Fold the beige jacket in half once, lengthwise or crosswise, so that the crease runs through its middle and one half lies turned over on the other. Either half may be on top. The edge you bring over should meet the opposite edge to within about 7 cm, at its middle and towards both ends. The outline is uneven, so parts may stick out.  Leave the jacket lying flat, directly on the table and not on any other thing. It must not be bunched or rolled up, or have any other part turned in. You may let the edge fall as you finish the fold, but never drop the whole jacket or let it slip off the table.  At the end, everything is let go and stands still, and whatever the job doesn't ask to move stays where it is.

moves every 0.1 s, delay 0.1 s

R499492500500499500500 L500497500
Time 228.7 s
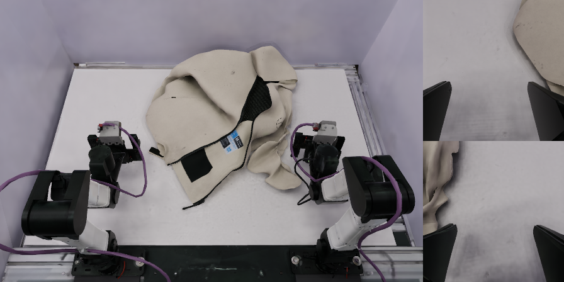C559 R587727388517530594598494484087 L431721386503523597600496498088

R497484500499497500500 L499493500
R489471502499495499492 L497488499500499500500
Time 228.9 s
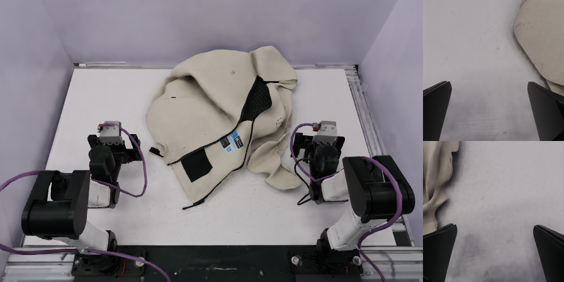C559 R587727387517532593599493484087 L431722386503525597600496498088

R481460505499493499492 L494480499
R482469506499494499494 L494479501503498500500
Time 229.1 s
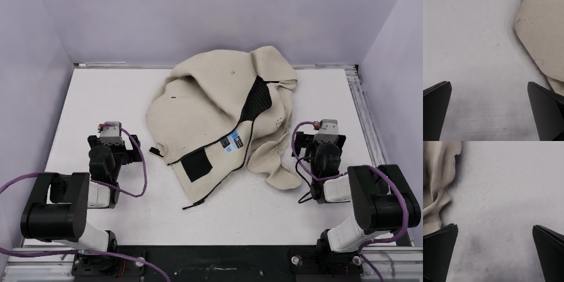C559 R586720388516529594599494486080 L431721385503525597600496498088

R472479504496493498495 L489480501502496500500
R467490501493493498500 L487484501501495500500
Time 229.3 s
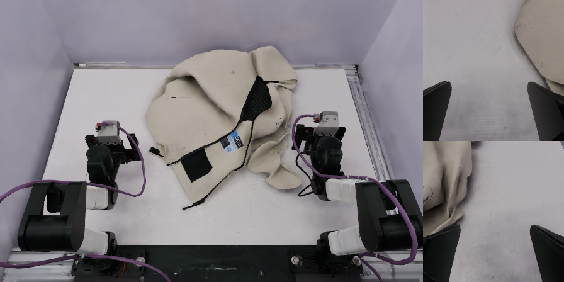C559 R583714389512528595599494489078 L430719384502525597600496499088

R459487502493492497500 L483481500502494500500
R471483504497496498500 L486480503503496500500
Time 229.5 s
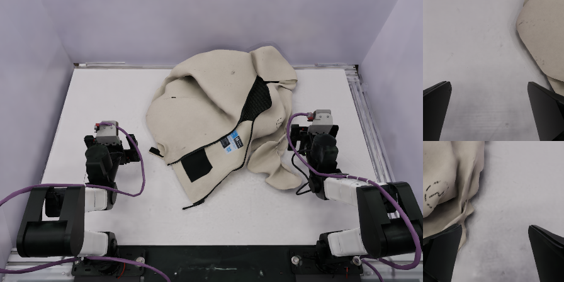C559 R575715389506533594600492496075 L428719383500526597600496501088

R472482505498498498500 L484481502504495500500
R470486504498499498500 L483482502503495500500
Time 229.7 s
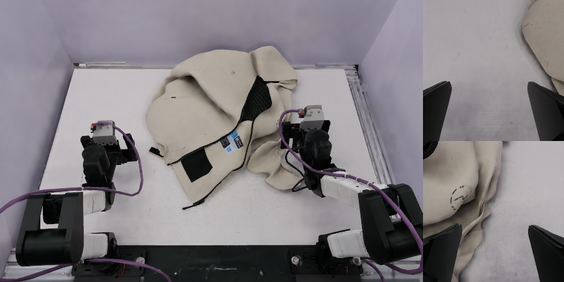C559 R571712390504533594600491499075 L426718382498526597600496503088

R461485505498498499500 L481481501504494500500
R470487505 L485481502504495500500
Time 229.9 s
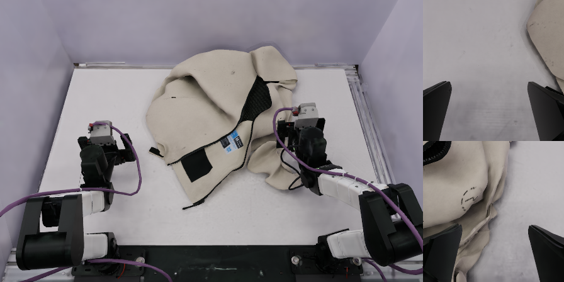C559 R564710390501534594599490503075 L423717382495526596600496506088

R472491506498500500492 L485482502504495501500
R470495505498501500492 L484484501503495500500
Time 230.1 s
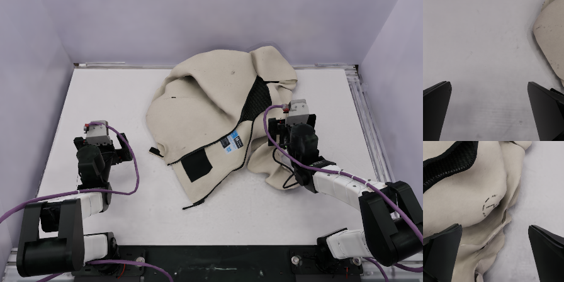C559 R560708391500534594599489504073 L422717381494526596600496508088

R459493507498499500494 L480484500504493500500
R468493506 L483484501504495500500
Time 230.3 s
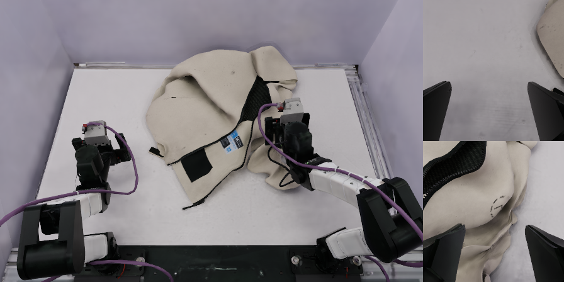C559 R553708391498536593599488507067 L419716381491526596599496511088

R469493506499501500500 L484484501504495501500
R469494506499501500500 L483486500503495501500
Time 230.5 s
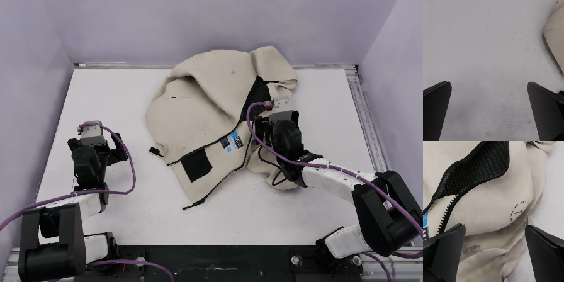C559 R549708392496536593599488508067 L417716380488526596599496513088

R458493507499500500500 L480486499504494501500
R467494505 L484486500504495501500
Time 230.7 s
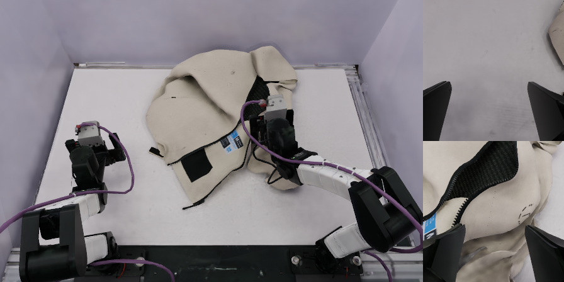C559 R542707393495537593599488511067 L415715379485526595599496516088

R469496505500501501492 L486487500504495501500
R468497506500501500492 L488487500503496501500
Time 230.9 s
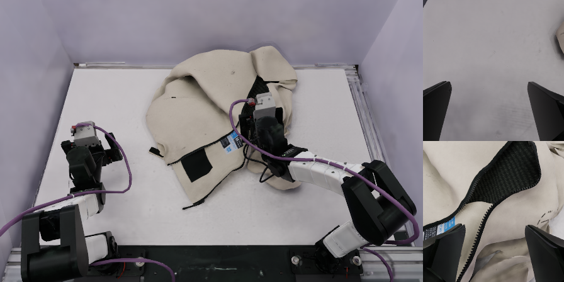C559 R537707393494538592598487512065 L413715379484526595598496518088

R458496508500500500494 L486488499503495500500
R466496506 L487489499503496500500
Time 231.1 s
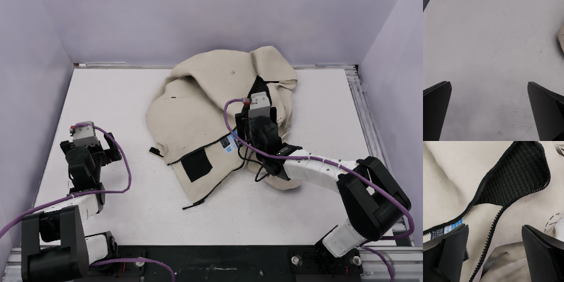C559 R531707395492538592598487514060 L412715379482526595598496520088

R467496505500500501500 L491489501503498501500
R467498505499501501500 L495489502503499501500
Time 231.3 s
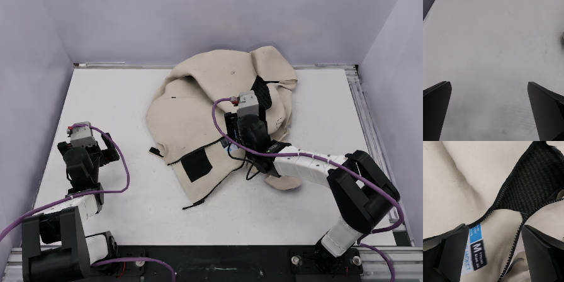C559 R526708395491538592598487515060 L410715378480526595598496522088

R457498507499500501500 L497489502503499501500
R465499504 L497488503504499501500
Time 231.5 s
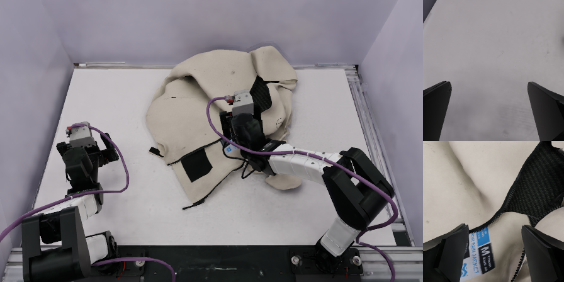C559 R519707397490539592598487517060 L410715378480526594598496522088

R467501503499500500492 L497488503504499501500
R467501504499500500492 L497489503504500501500
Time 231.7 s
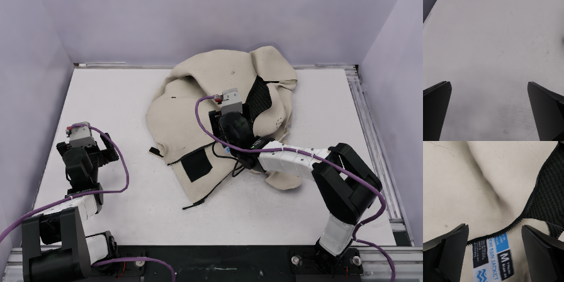C559 R514708396488540591597487519057 L410714378480526595598496522088

R458500506500499500494 L498491503503500501500
R466500503 L498492503
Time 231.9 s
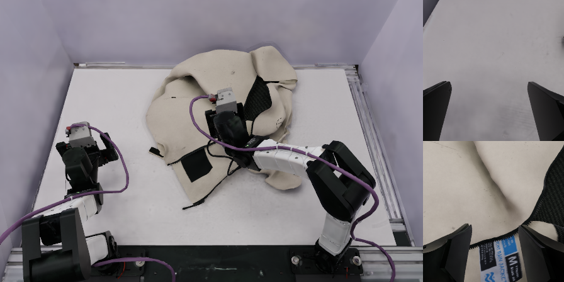C559 R508708398487540591597487520052 L409714378479525595597496522088

R466503502499500500500 L499493503
R465503503499500500500 L500494503
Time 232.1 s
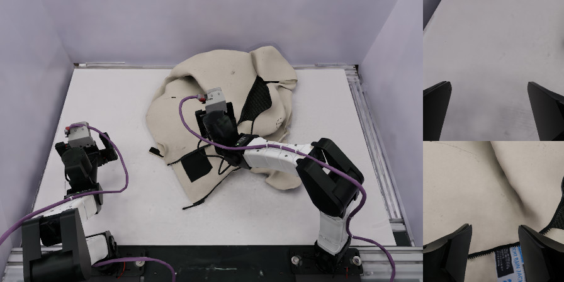C559 R503710398485541590596486522052 L409714378479525595597496522088

R457502506499500500500 L500494503
R467503502 L500495503
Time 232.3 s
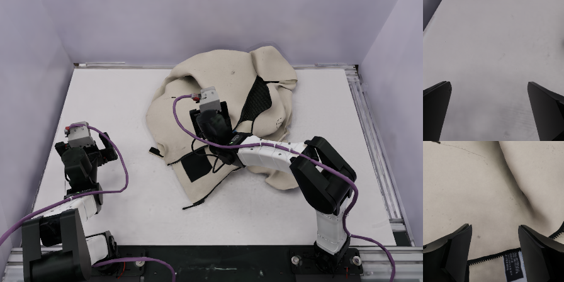C559 R496710400484540590596487523052 L409713378479524595597496522088

R467505501499499499500 L500495502
R467506502499499499500 L500497501
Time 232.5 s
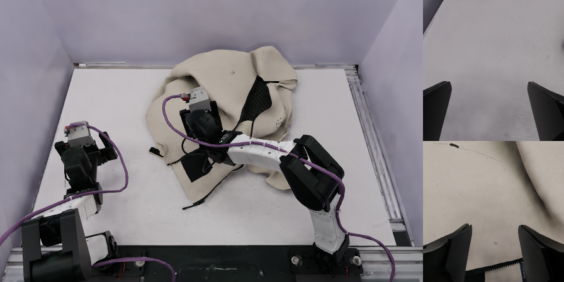C559 R492711399483542589596486525052 L409712379479523595597496522088

R458505505499499500500
R466505502
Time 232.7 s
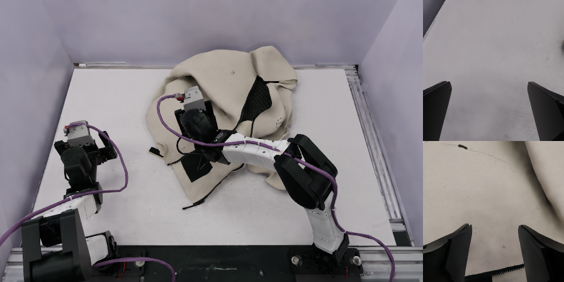C559 R485712401481541589595486527052 L409712379479523595597496522088

R467508500499499499500
R466509500498499498500
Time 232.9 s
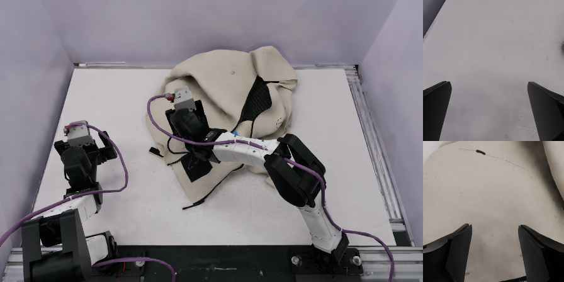C559 R480713401480543588595486529052 L409712379479523595597496522088

R458509503499498499500
R467508500
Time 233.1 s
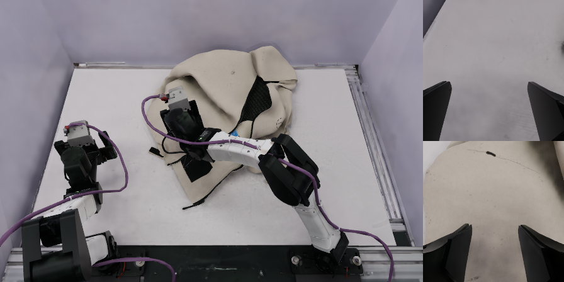C559 R474714403478542588594486530052 L409712379479523595597496522088

R469512498498498498500
R470512499498497498500
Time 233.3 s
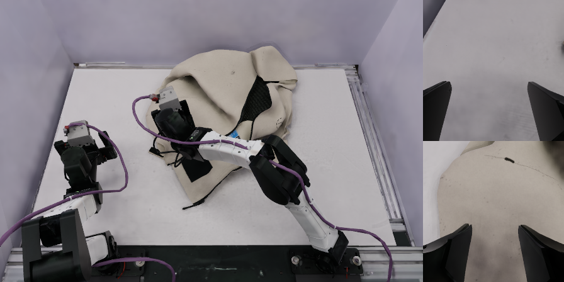C559 R469717402477544587594485532052 L409712379479523595597496522088

R466509502498497499500
R468512499498497499500
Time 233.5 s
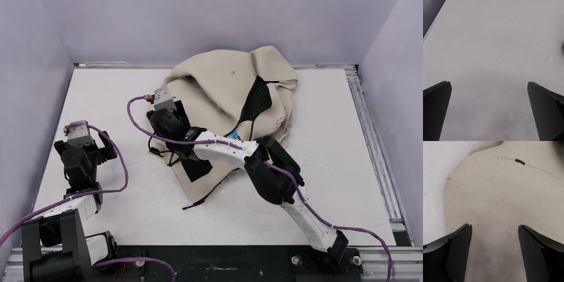C559 R464717405476543587593486533052 L409712379479523595597496522088

R478511495498497498500
R481510494498497499500
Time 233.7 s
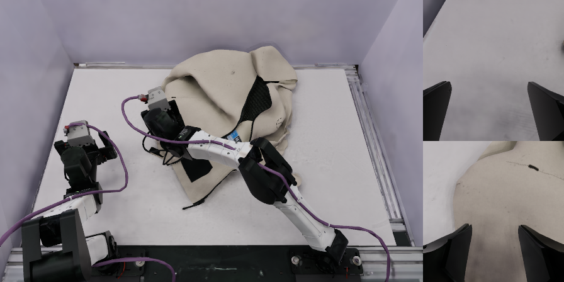C559 R460719405475544586593485534052 L409712379479523595597496522088

R484508495498497499500
R482505497499497500500
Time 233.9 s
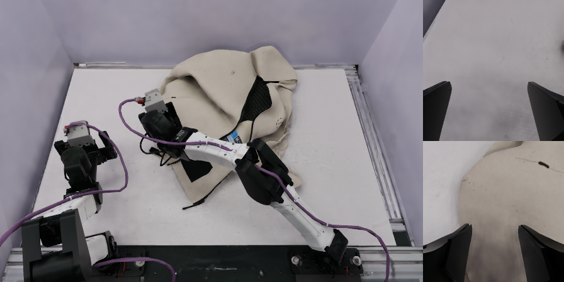C559 R459721405475545586592485535052 L409712379479523595597496522088

R484506497499497500500
R485507495498497499500
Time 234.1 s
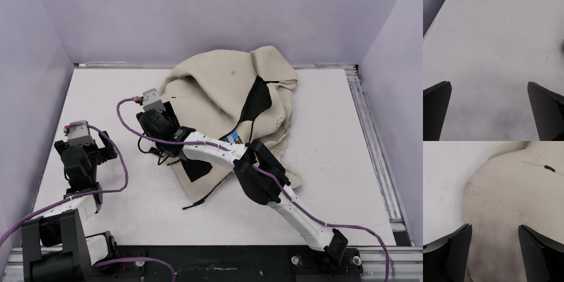C559 R457722405474545585592485536052 L409712379479523595597496522088

R486506495498497499500
R485505495499497499500
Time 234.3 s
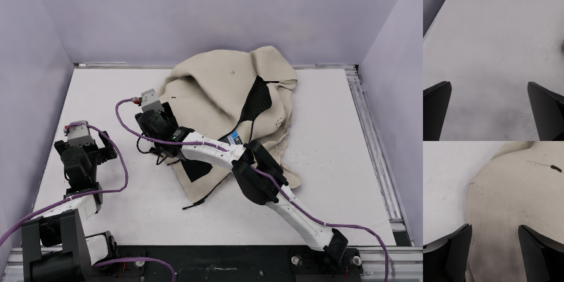C559 R456723405473546585592485537052 L409712379479523595597496522088

R486506495499497499500
R488505494499497499500
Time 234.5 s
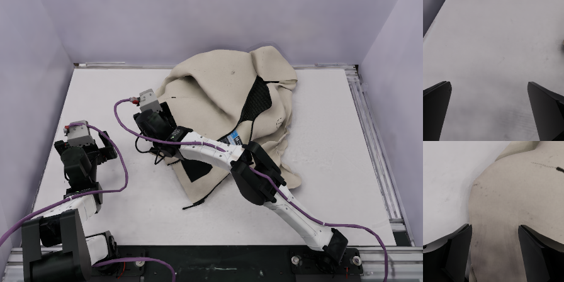C559 R455723406473546585592485537052 L409712379479523595597496522088

R491503494
R494501494
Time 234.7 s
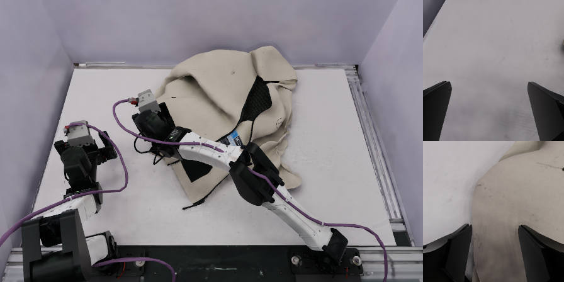C559 R454724405472547584591485538052 L409712379479523595597496522088

R494499495
R494499495
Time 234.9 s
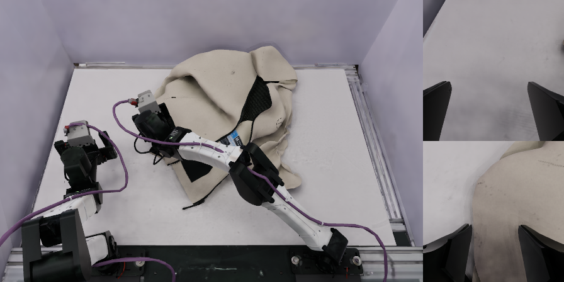C559 R454724405472547584591485539052 L409712379479523595597496522088

R494499495
R494499496
R496499497
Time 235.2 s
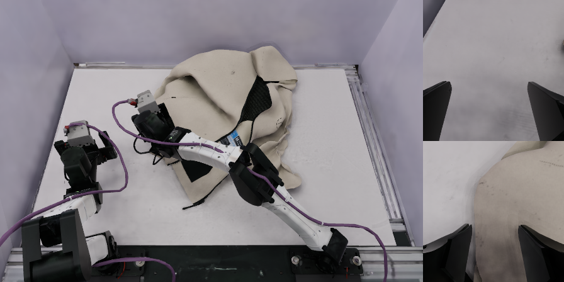C559 R453724404471547584591486539052 L409712379479523595597496522088

R498501499
R501502500
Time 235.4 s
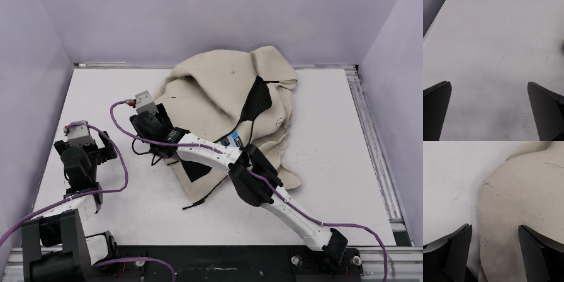C559 R452724404471547583591486540052 L409712379479523595597496522088

R501502501
hold
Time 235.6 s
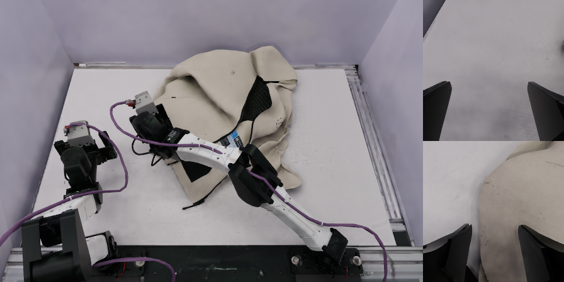C559 R452724404471547583591485540052 L409712379479523595597496522088

hold
hold
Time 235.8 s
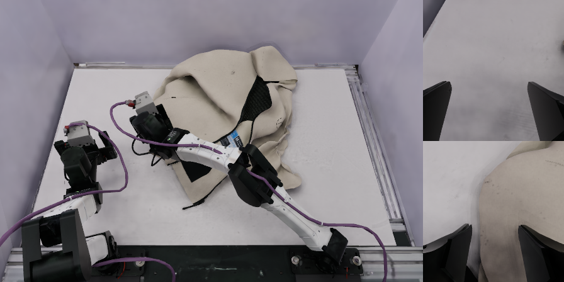C559 R452724404471547583590485540052 L409712379479523595597496522088

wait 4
R497507499499501500500
R493515497498501499500
R492522496
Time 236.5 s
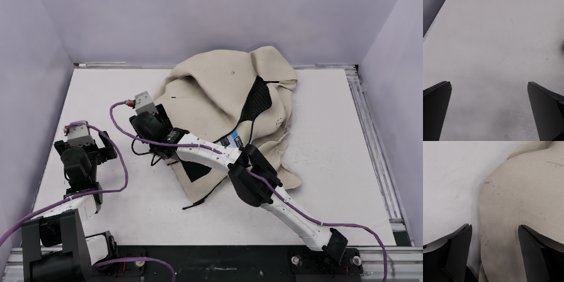C559 R451725404471547583591485540052 L409712379479523595597496522088

R494526494497501498500
R497525492497501498500
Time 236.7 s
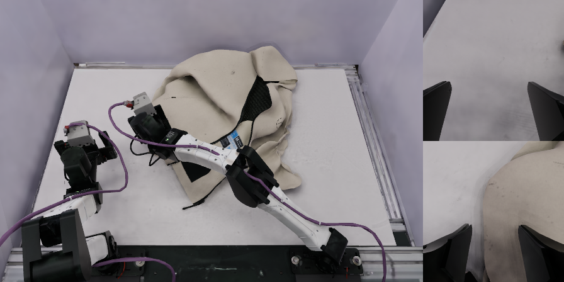C559 R450729404471548583590484540052 L409712379479523595597496522088

R497514494
R497508496
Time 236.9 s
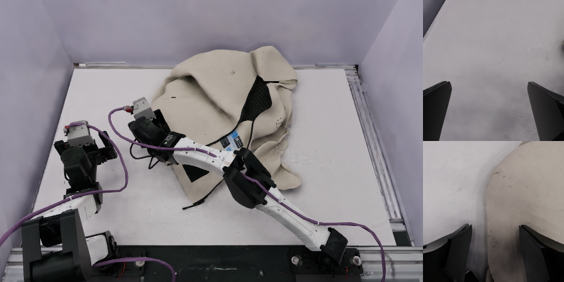C559 R450733403472550582590483541052 L409712379479523595597496522088

R497506497499502502500
R497509497
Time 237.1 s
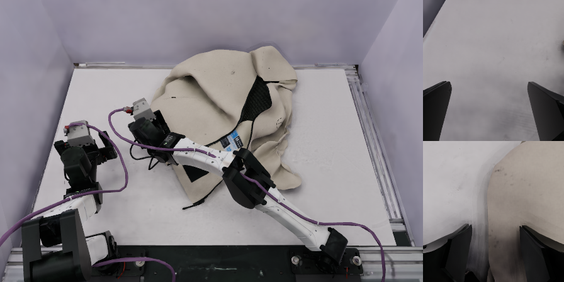C559 R450733403472550582590483541052 L409712379479523595597496522088

R498511497498501501500
R499513496
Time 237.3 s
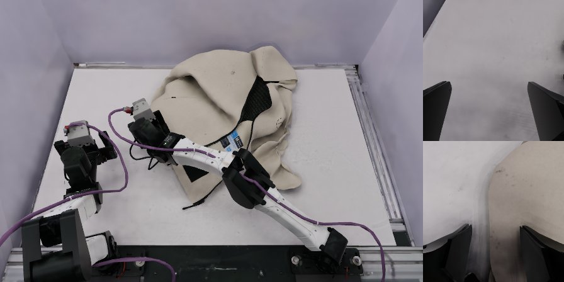C559 R449733404472550582590484541052 L409712379479523595597496522088

R499515496
R500515496498501500460
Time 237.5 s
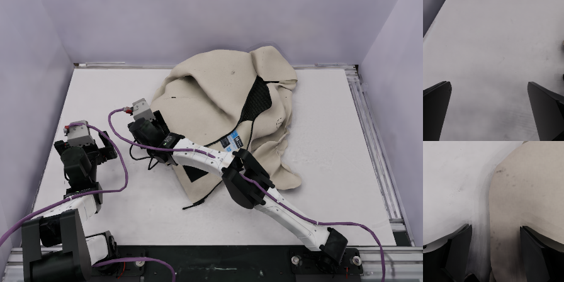C559 R449734404472550582590484541052 L409712379479523595597496522088

R500514496498501500460
R500514495497501500460
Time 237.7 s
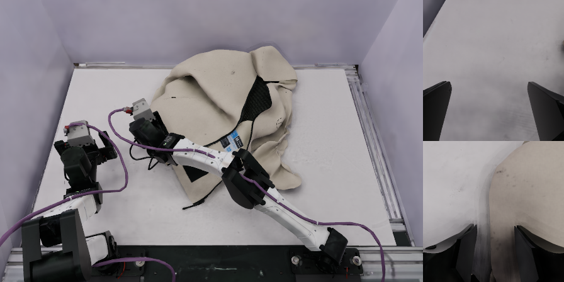C559 R449734404472549582590484541013 L409712379479523595597496522088

R500513496498501500487
R501511496498502500491
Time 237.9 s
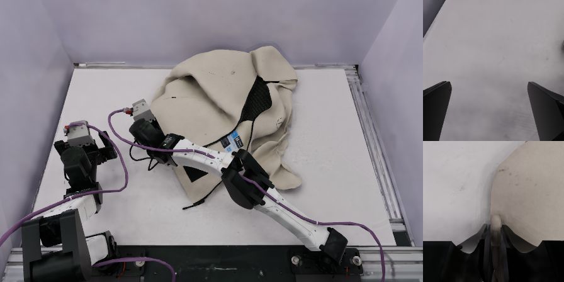C559 R449735403472550582590484541009 L409712379479523595597496522088

R501510496498502500492
R501510496498502500492
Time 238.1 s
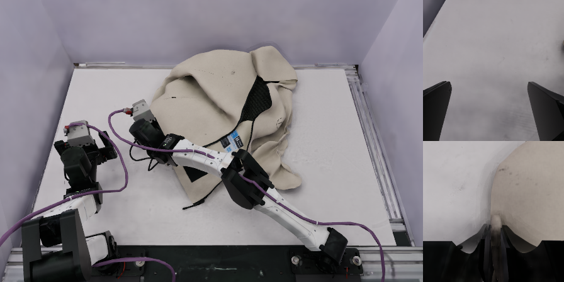C559 R449735403472550582590484541009 L409712379479523595597496522088

R501510496
R502509496
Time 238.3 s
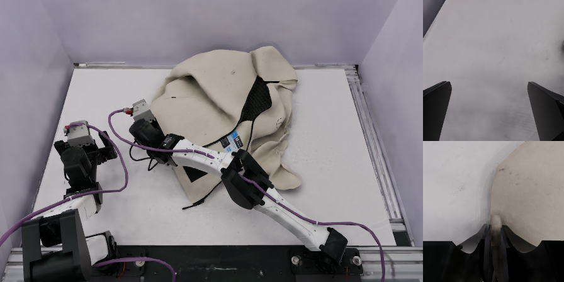C559 R449735403472550582590485540009 L409712379479523595597496522088

R502509496
R502509496
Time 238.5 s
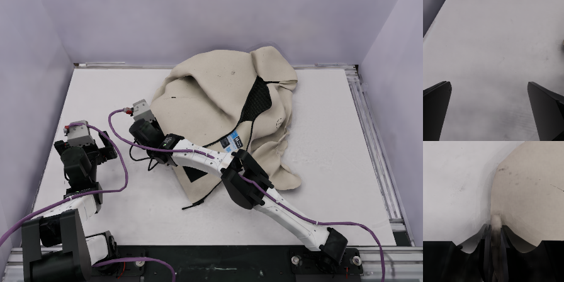C559 R449735403472550582591486540009 L409712379479523595597496522088

R502509497
R502509497
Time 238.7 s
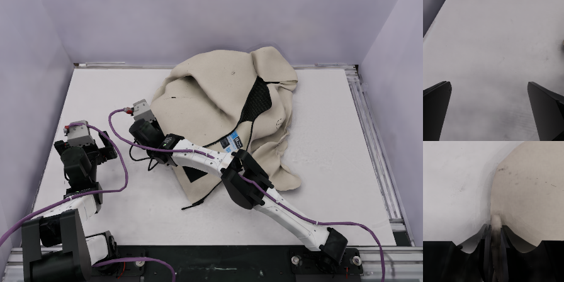C559 R449735403472549582591486539009 L409712379479523595597496522088

R502508497
R502508497498499497492
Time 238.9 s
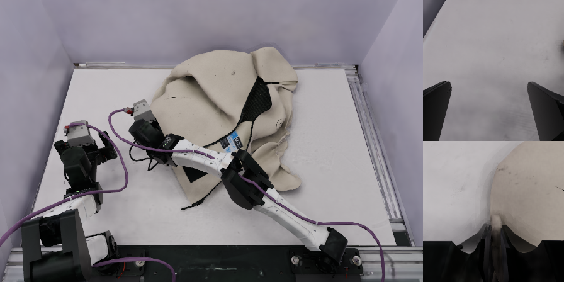C559 R449735403472549582591486539009 L409712379479523595597496522088

R502508497498499498492
R502508497498499498492
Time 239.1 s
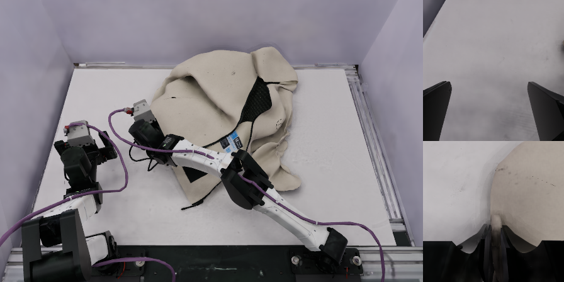C559 R449735403472549583591486539009 L409712379479523595597496522088

R502508497498499498492
R502508497498499498492
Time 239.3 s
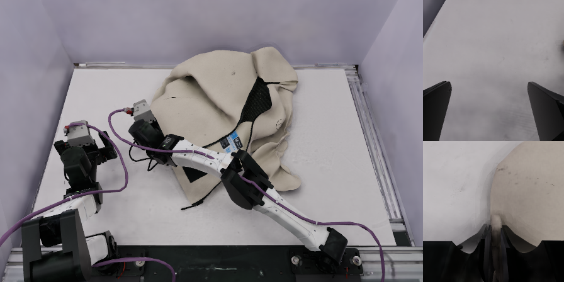C559 R449735403473549583591486538009 L409712379479523595597496522088

R502507497498499498492
R502507497
R502507498
R501506498
R502506498
R502506498
R502506498
R502506498
R502505498
R502505498
R502506498
R502506498
R502505498
R502493497500499500492
R502481497501499502492
R503464495504500505492
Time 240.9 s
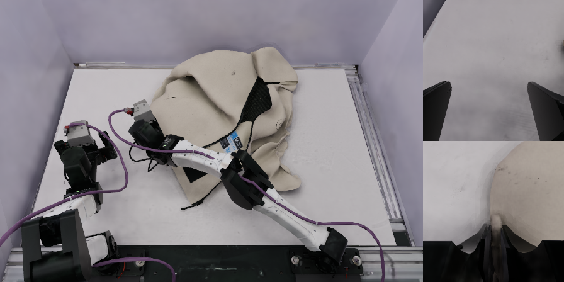C559 R449735403472549583591487539009 L409712379479523595597496522088

R504447494506500509492
R508425494509501514492
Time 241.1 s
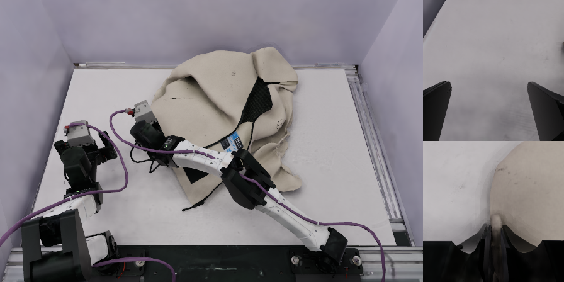C559 R450735401471549582591488539009 L409712379479523595597496522088

R504426500509501514492
R499427508510502514492
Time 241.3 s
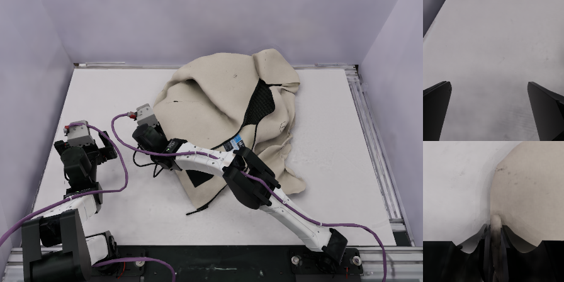C559 R453734396471551581590487541009 L409712379479523595597496522088

R492428517511503515492
R491429519512503515492
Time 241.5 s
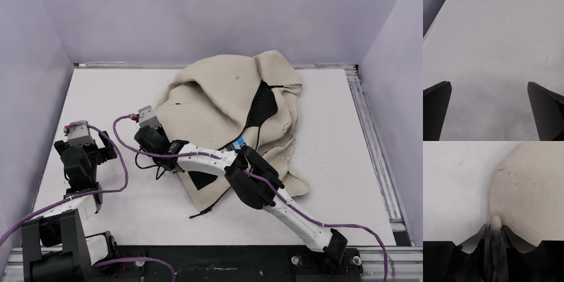C559 R453734396471552580590487541009 L409712379479523595597496522088

R491428519512503515492
R491428519512503515492
R491429518512503514492
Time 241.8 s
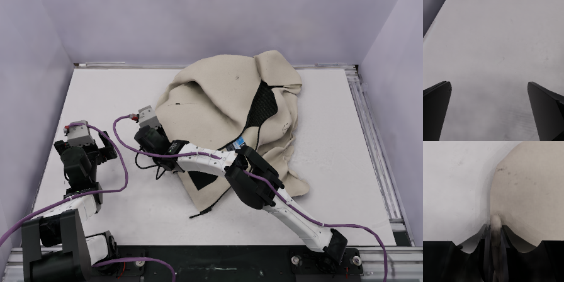C559 R453734396471552581590487541009 L409712379479523595597496522088

R491431518511503514492
R497416514513503519492
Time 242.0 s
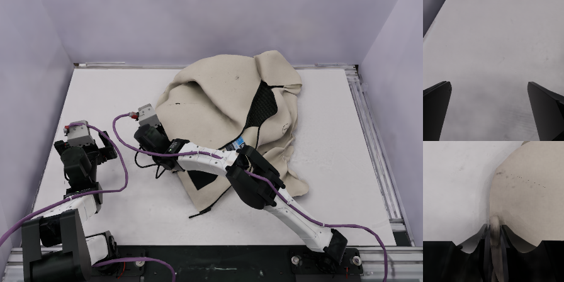C559 R453729397470549582591489540009 L409712379479523595597496522088

R496429511512502517492
R505425505512502519492
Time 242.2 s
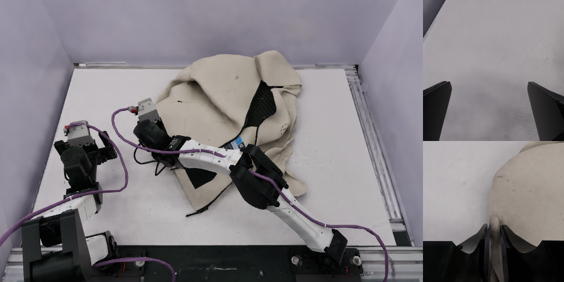C559 R454719398469543585592493538009 L409712379479523595597496522088

R512426500512502520492
R524430496511503521492
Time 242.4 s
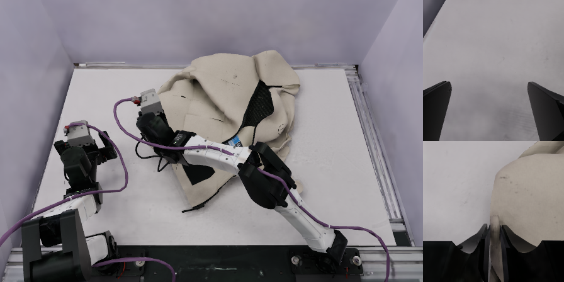C559 R456709398468536587593498536009 L409712379479523595597496522088

R530426495512504522492
R535425496512505524492
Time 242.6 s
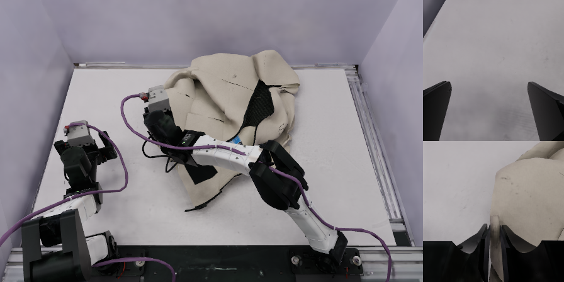C559 R461700396467531589594503534009 L409712379479523595597496522088

R539427496512506524492
R545434496511507524492
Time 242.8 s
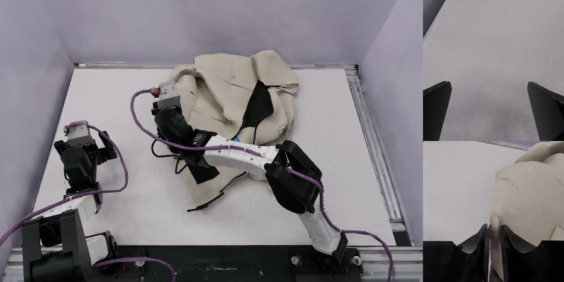C559 R468690395467524591594509531009 L409712379479523595597496522088

R549439496511507524492
R546451496509507522492
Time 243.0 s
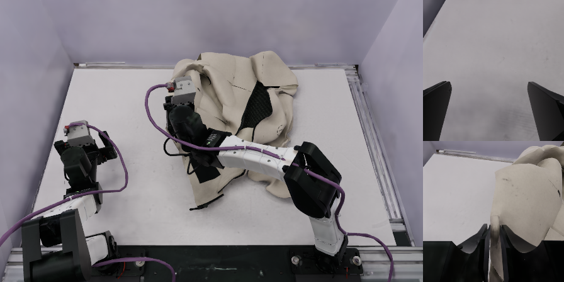C559 R477682394469517594595516528009 L409712379479523595597496522088

R542460497508506520492
R538468498507506518492
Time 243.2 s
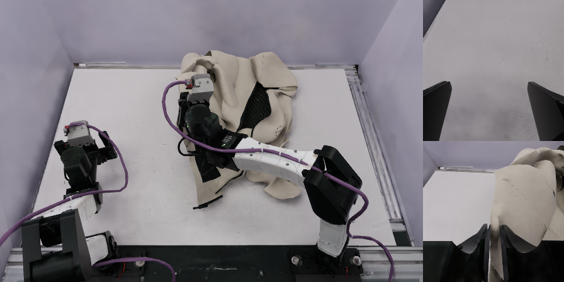C559 R486675393472512595594523525009 L409712379479523595597496522088

R524479500505503514492
R525483500505503513492
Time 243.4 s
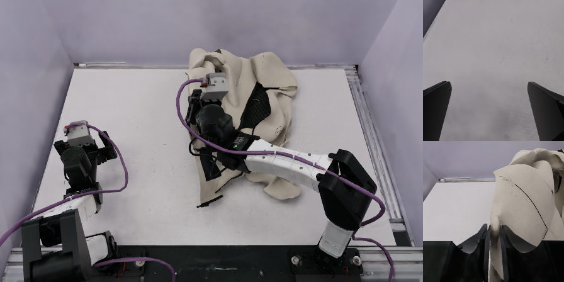C559 R492672392475509596594527522009 L409712379479523595597496522088

R529484499505504514492
R538485498505505514492
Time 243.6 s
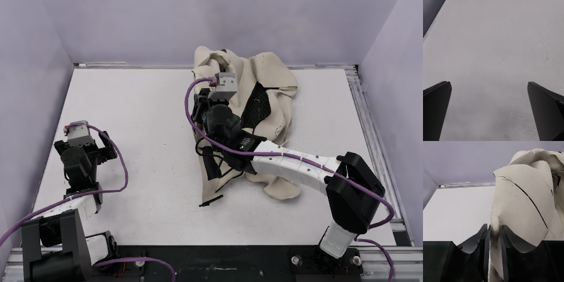C559 R496672392476507597593530520009 L409712379479523595597496522088

R529484499505504513492
R530486500504504513492
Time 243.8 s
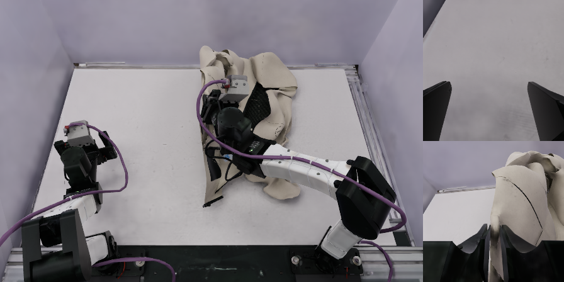C559 R503669391480504598592534517009 L409712379479523595597496522088

R531492500504504513492
R538496499504504513492
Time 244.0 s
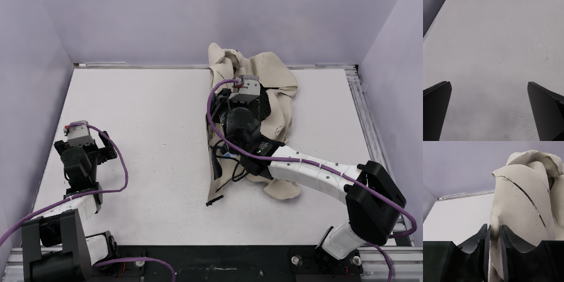C559 R508669391483503598591538515009 L409712379479523595597496522088

R529494499504503512492
R528496500503503512492
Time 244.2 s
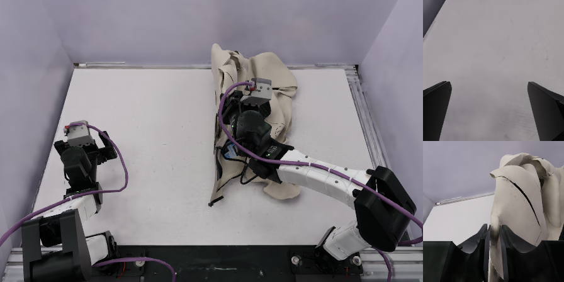C559 R516669390486502599590542512009 L409712379479523595597496522088

R528500500503503512492
R536505500503504513492
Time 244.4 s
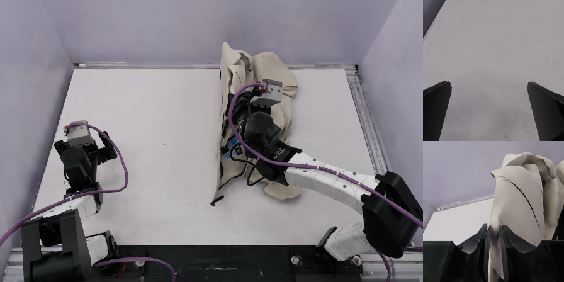C559 R520669389489501599589545509009 L409712379479523595597496522088

R527503500503502511492
R526504501503502511492
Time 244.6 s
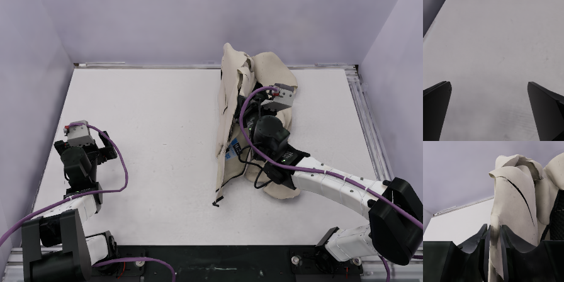C559 R528671389494501600587549505009 L409712379479523595597496522088

R526507501502501512492
R533513500502502513492
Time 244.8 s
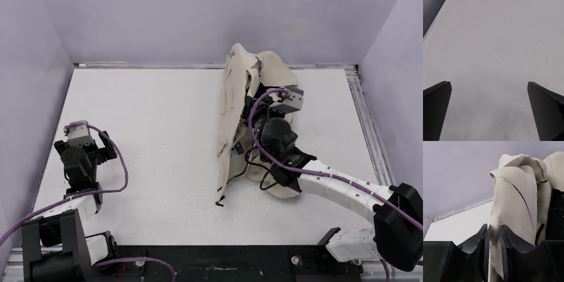C559 R532672389496501600585553503009 L409712379479523595597496522088

R524510501502501511492
R521510501503500511492
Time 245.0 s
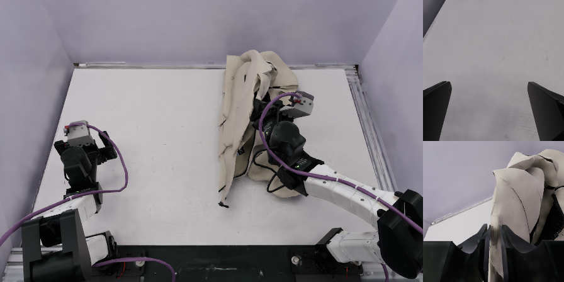C559 R540676388500503600583556499009 L409712379479523595597496522088

R520510501504499512492
R528517500503499513492
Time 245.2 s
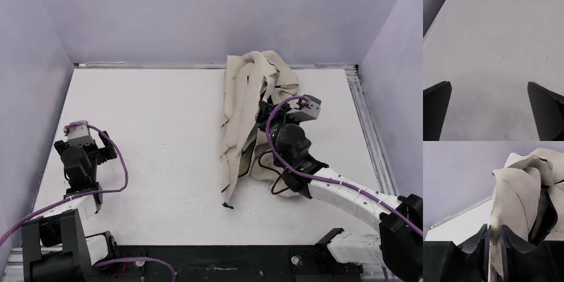C559 R543677388500502600581559498009 L409712379479523595597496522088

R521513501503499511492
R516514501503498511492
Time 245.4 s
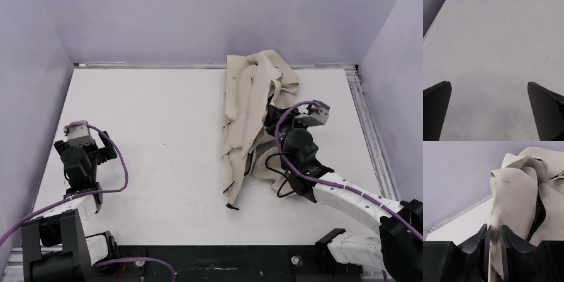C559 R550682387504504600578562495009 L409712379479523595597496522088

R515516501504497512492
R521524501503498512492
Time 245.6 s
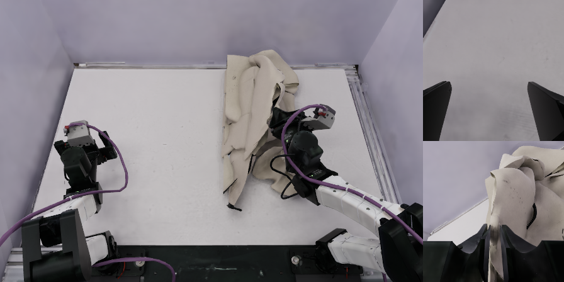C559 R552684387503503600575566495009 L409712379479523595597496522088

R516521501502498510492
R511522501503497510492
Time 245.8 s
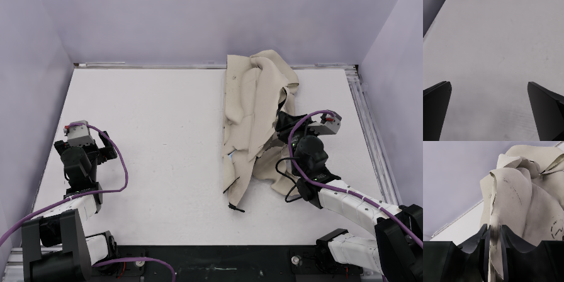C559 R558689387506505600572569492009 L409712379479523595597496522088

R509523502503497510492
R512530502502498509492
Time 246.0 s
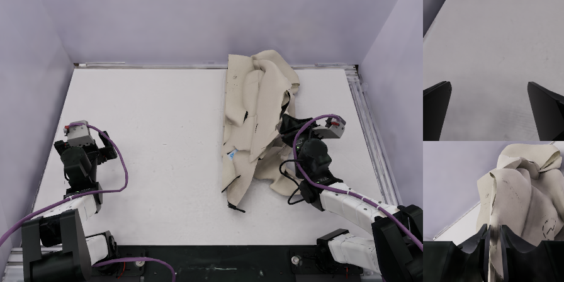C559 R560692386506504600569572493009 L409712379479523595597496522088

R511529501501498508492
R504521501503497507492
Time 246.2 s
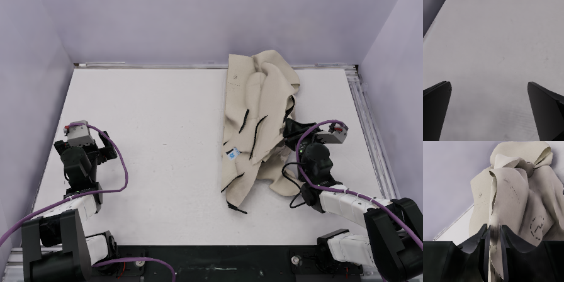C559 R564699386508507599567573489009 L409712379479523595597496522088

R500514501504496506492
R498511501504496506492
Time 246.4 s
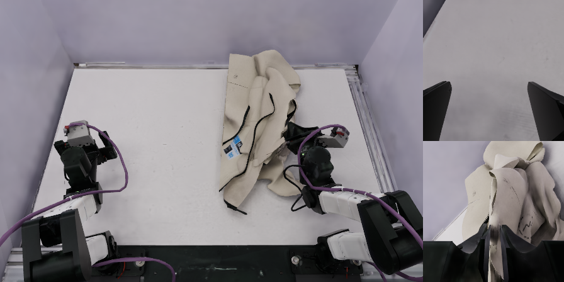C559 R565702386508507599565575489009 L409712379479523595597496522088

R499510501504496505492
R498508501504497504492
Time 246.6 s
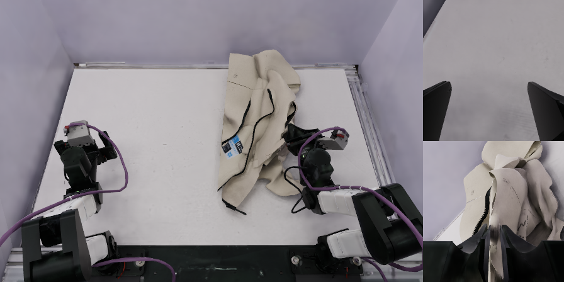C559 R566703386508507599564576490009 L409712379479523595597496522088

R498508501503497504492
R498507500503497503492
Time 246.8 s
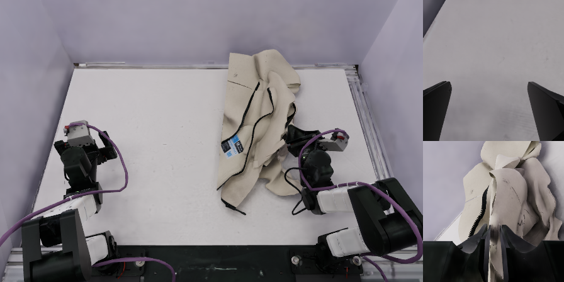C559 R566705386508506599563577490009 L409712379479523595597496522088

R499507500502497503492
R500509500502498503492
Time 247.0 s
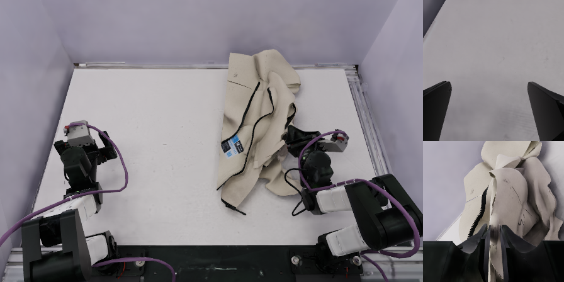C559 R566706386507506600562578491009 L409712379479523595597496522088

R499507500501498502492
R498506499501498502492
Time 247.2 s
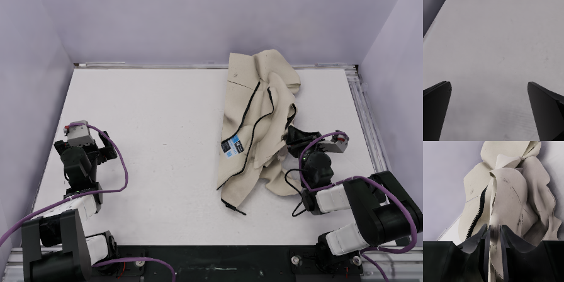C559 R566707387507506600562578491009 L409712379479523595597496522088

R498503499501497501492
R498503499501497501492
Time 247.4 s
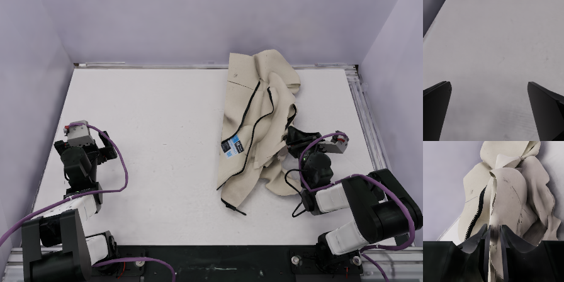C559 R567707387507505600561578491009 L409712379479523595597496522088

R497504499
R497504499
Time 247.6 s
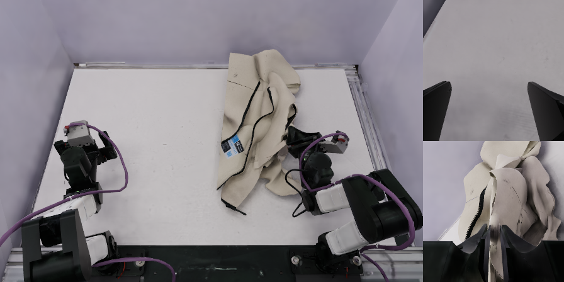C559 R567706386507505600561579492009 L409712379479523595597496522088

R497504500
R498503500
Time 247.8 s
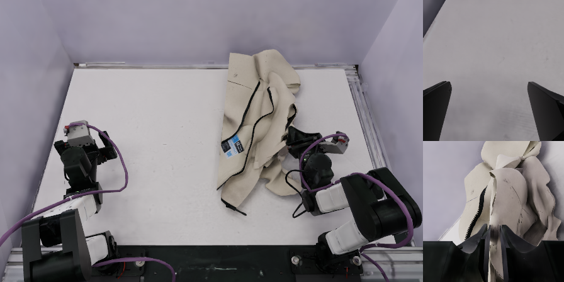C559 R567707387507505600561579492009 L409712379479523595597496522088

R497502500
R498502499
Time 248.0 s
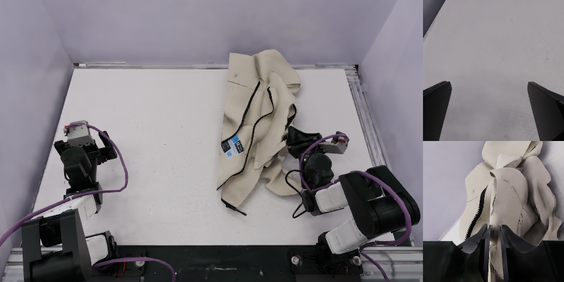C559 R566707387506504600561579493009 L409712379479523595597496522088

R499503499
R499503499
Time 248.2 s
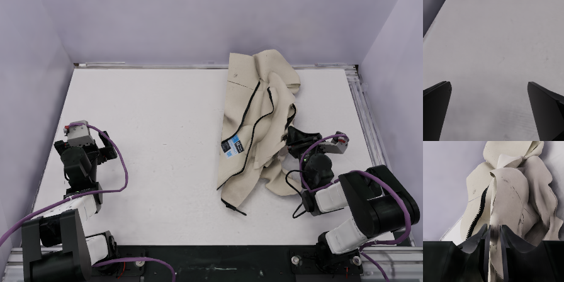C559 R566707387506504600561579494009 L409712379479523595597496522088

R499503499
R499503499499500500522
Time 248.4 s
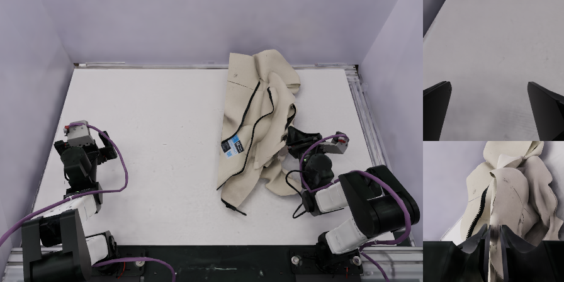C559 R566707387506504600561579494009 L409712379479523595597496522088

R499503500499500500522
R500503500499500500520
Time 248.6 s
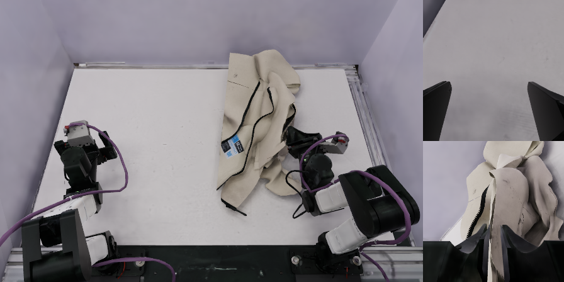C559 R566706387505503600560580494029 L409712379479523595597496522088

R501504500
R501503500
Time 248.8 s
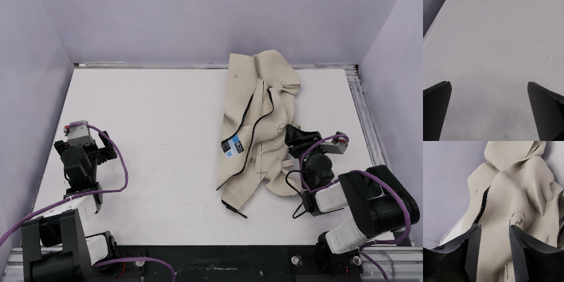C559 R566707387505503600560580494030 L409712379479523595597496522088

R501503500
R501502500
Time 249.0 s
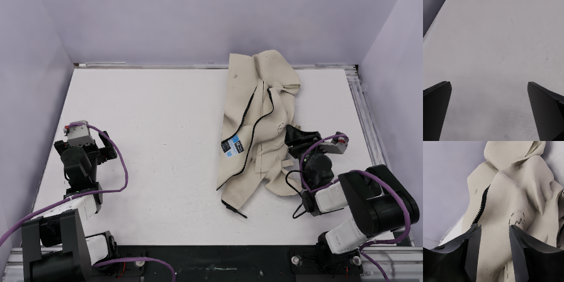C559 R566707387505504600560580494030 L409712379479523595597496522088

R504498499499501496518
R508494499498501493518
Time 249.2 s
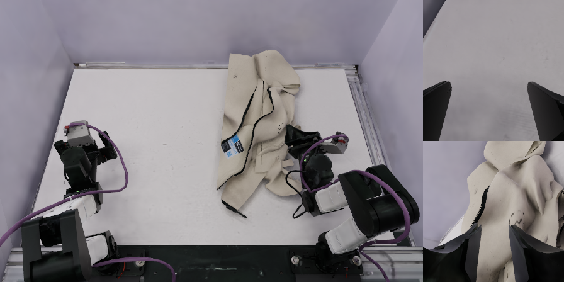C559 R566707387505504600560580494035 L409712379479523595597496522088

R517484497498501486530
R524475496498500481518
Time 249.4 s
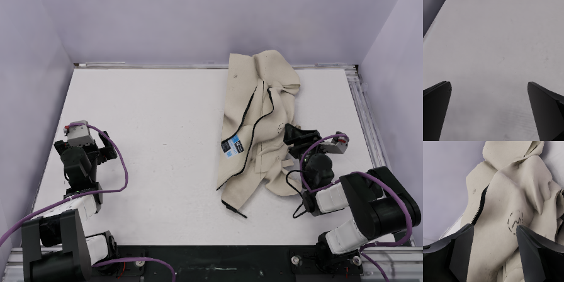C559 R568705386506504600562578493053 L409712379479523595597496522088

R528471495497500478530
R527473495495498476518
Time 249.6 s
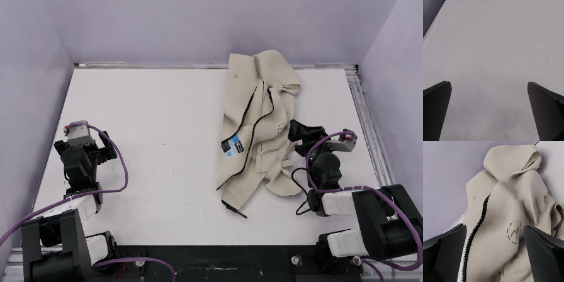C559 R574698385509500600568573494070 L409712379479523595597496522088

R520484496492497479517
R515493496491497482505
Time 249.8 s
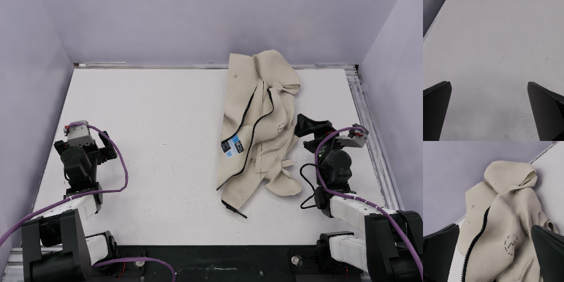C559 R579691384510498599575566494083 L409712379479523595597496522088

R505504498491496488500
R500507499492497492500
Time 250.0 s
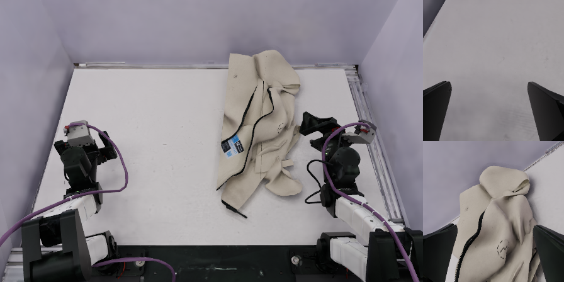C559 R580691383509501600579561493086 L409712379479523595597496522088

R498504501495498495500
R499497502498499496500
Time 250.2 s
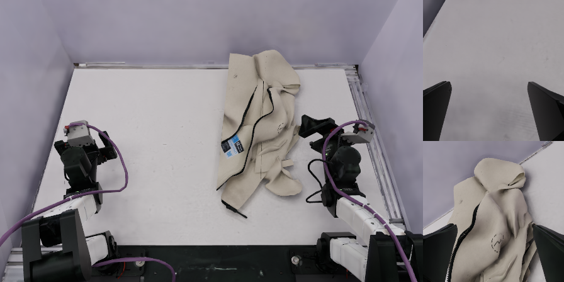C559 R580694383507506600580559491086 L409712379479523595597496522088

R500492502501499497500
R501490503501499497500
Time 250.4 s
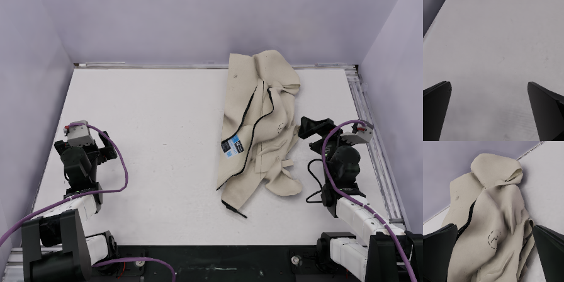C559 R580695383507507600581558490086 L409712379479523595597496522088

R500490502
R500492501
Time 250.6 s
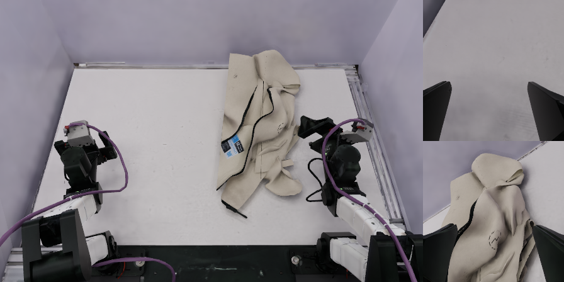C559 R580693384506506600582557492086 L409712379479523595597496522088

R500497500
hold
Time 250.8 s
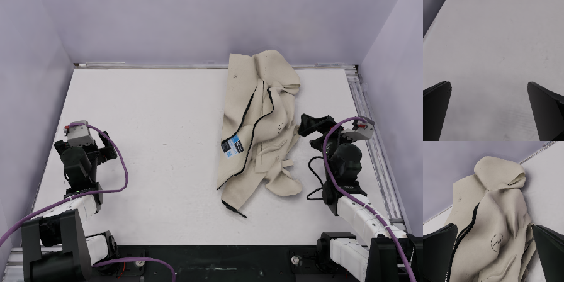C559 R580691384506505600582557492086 L409712379479523595597496522088

R500502500
hold
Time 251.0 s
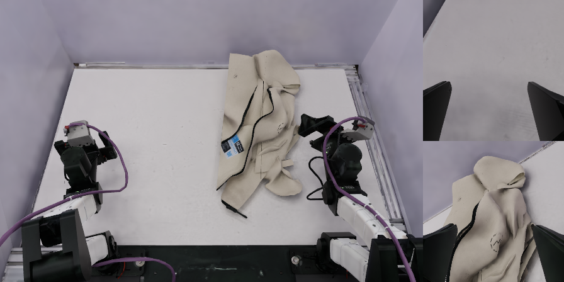C559 R580692383506505600582556492086 L409712379479523595597496522088

hold
hold
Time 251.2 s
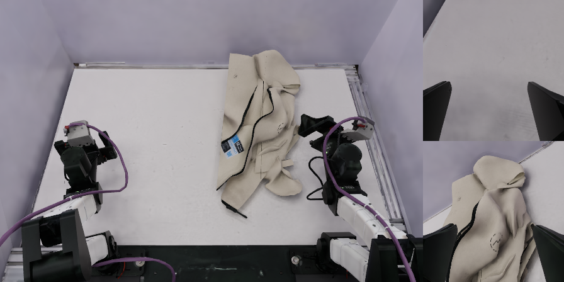C559 R580692383506505600582556492086 L409712379479523595597496522088

hold
hold
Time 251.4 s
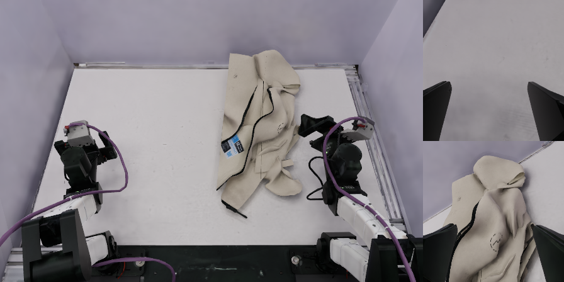C559 R580692383506505600582556492086 L409712379479523595597496522088

hold
hold
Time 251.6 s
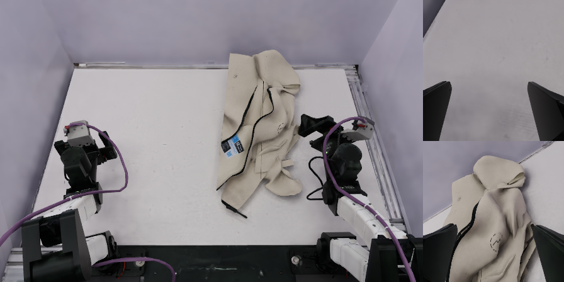C559 R580692383506505600582556492086 L409712379479523595597496522088

hold
hold
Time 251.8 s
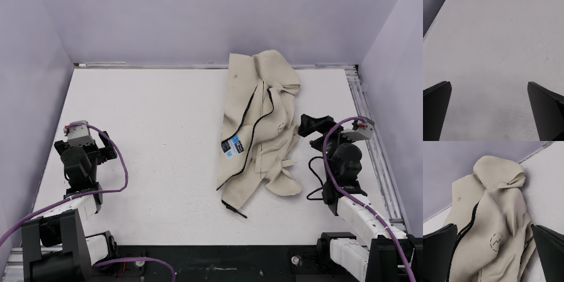C559 R580692383506505600582556492086 L409712379479523595597496522088

hold
hold
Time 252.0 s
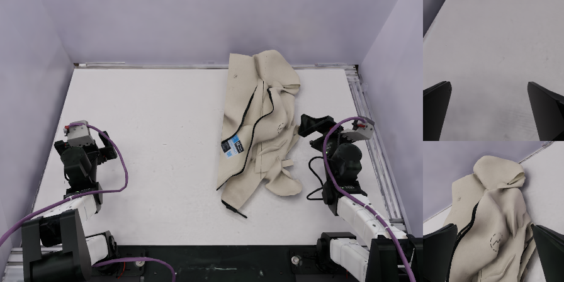C559 R580692383506505600582556492086 L409712379479523595597496522088

hold
hold
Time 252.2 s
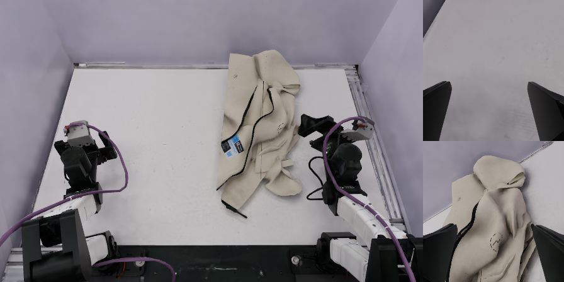C559 R580692383506506600582556492086 L409712379479523595597496522088

done
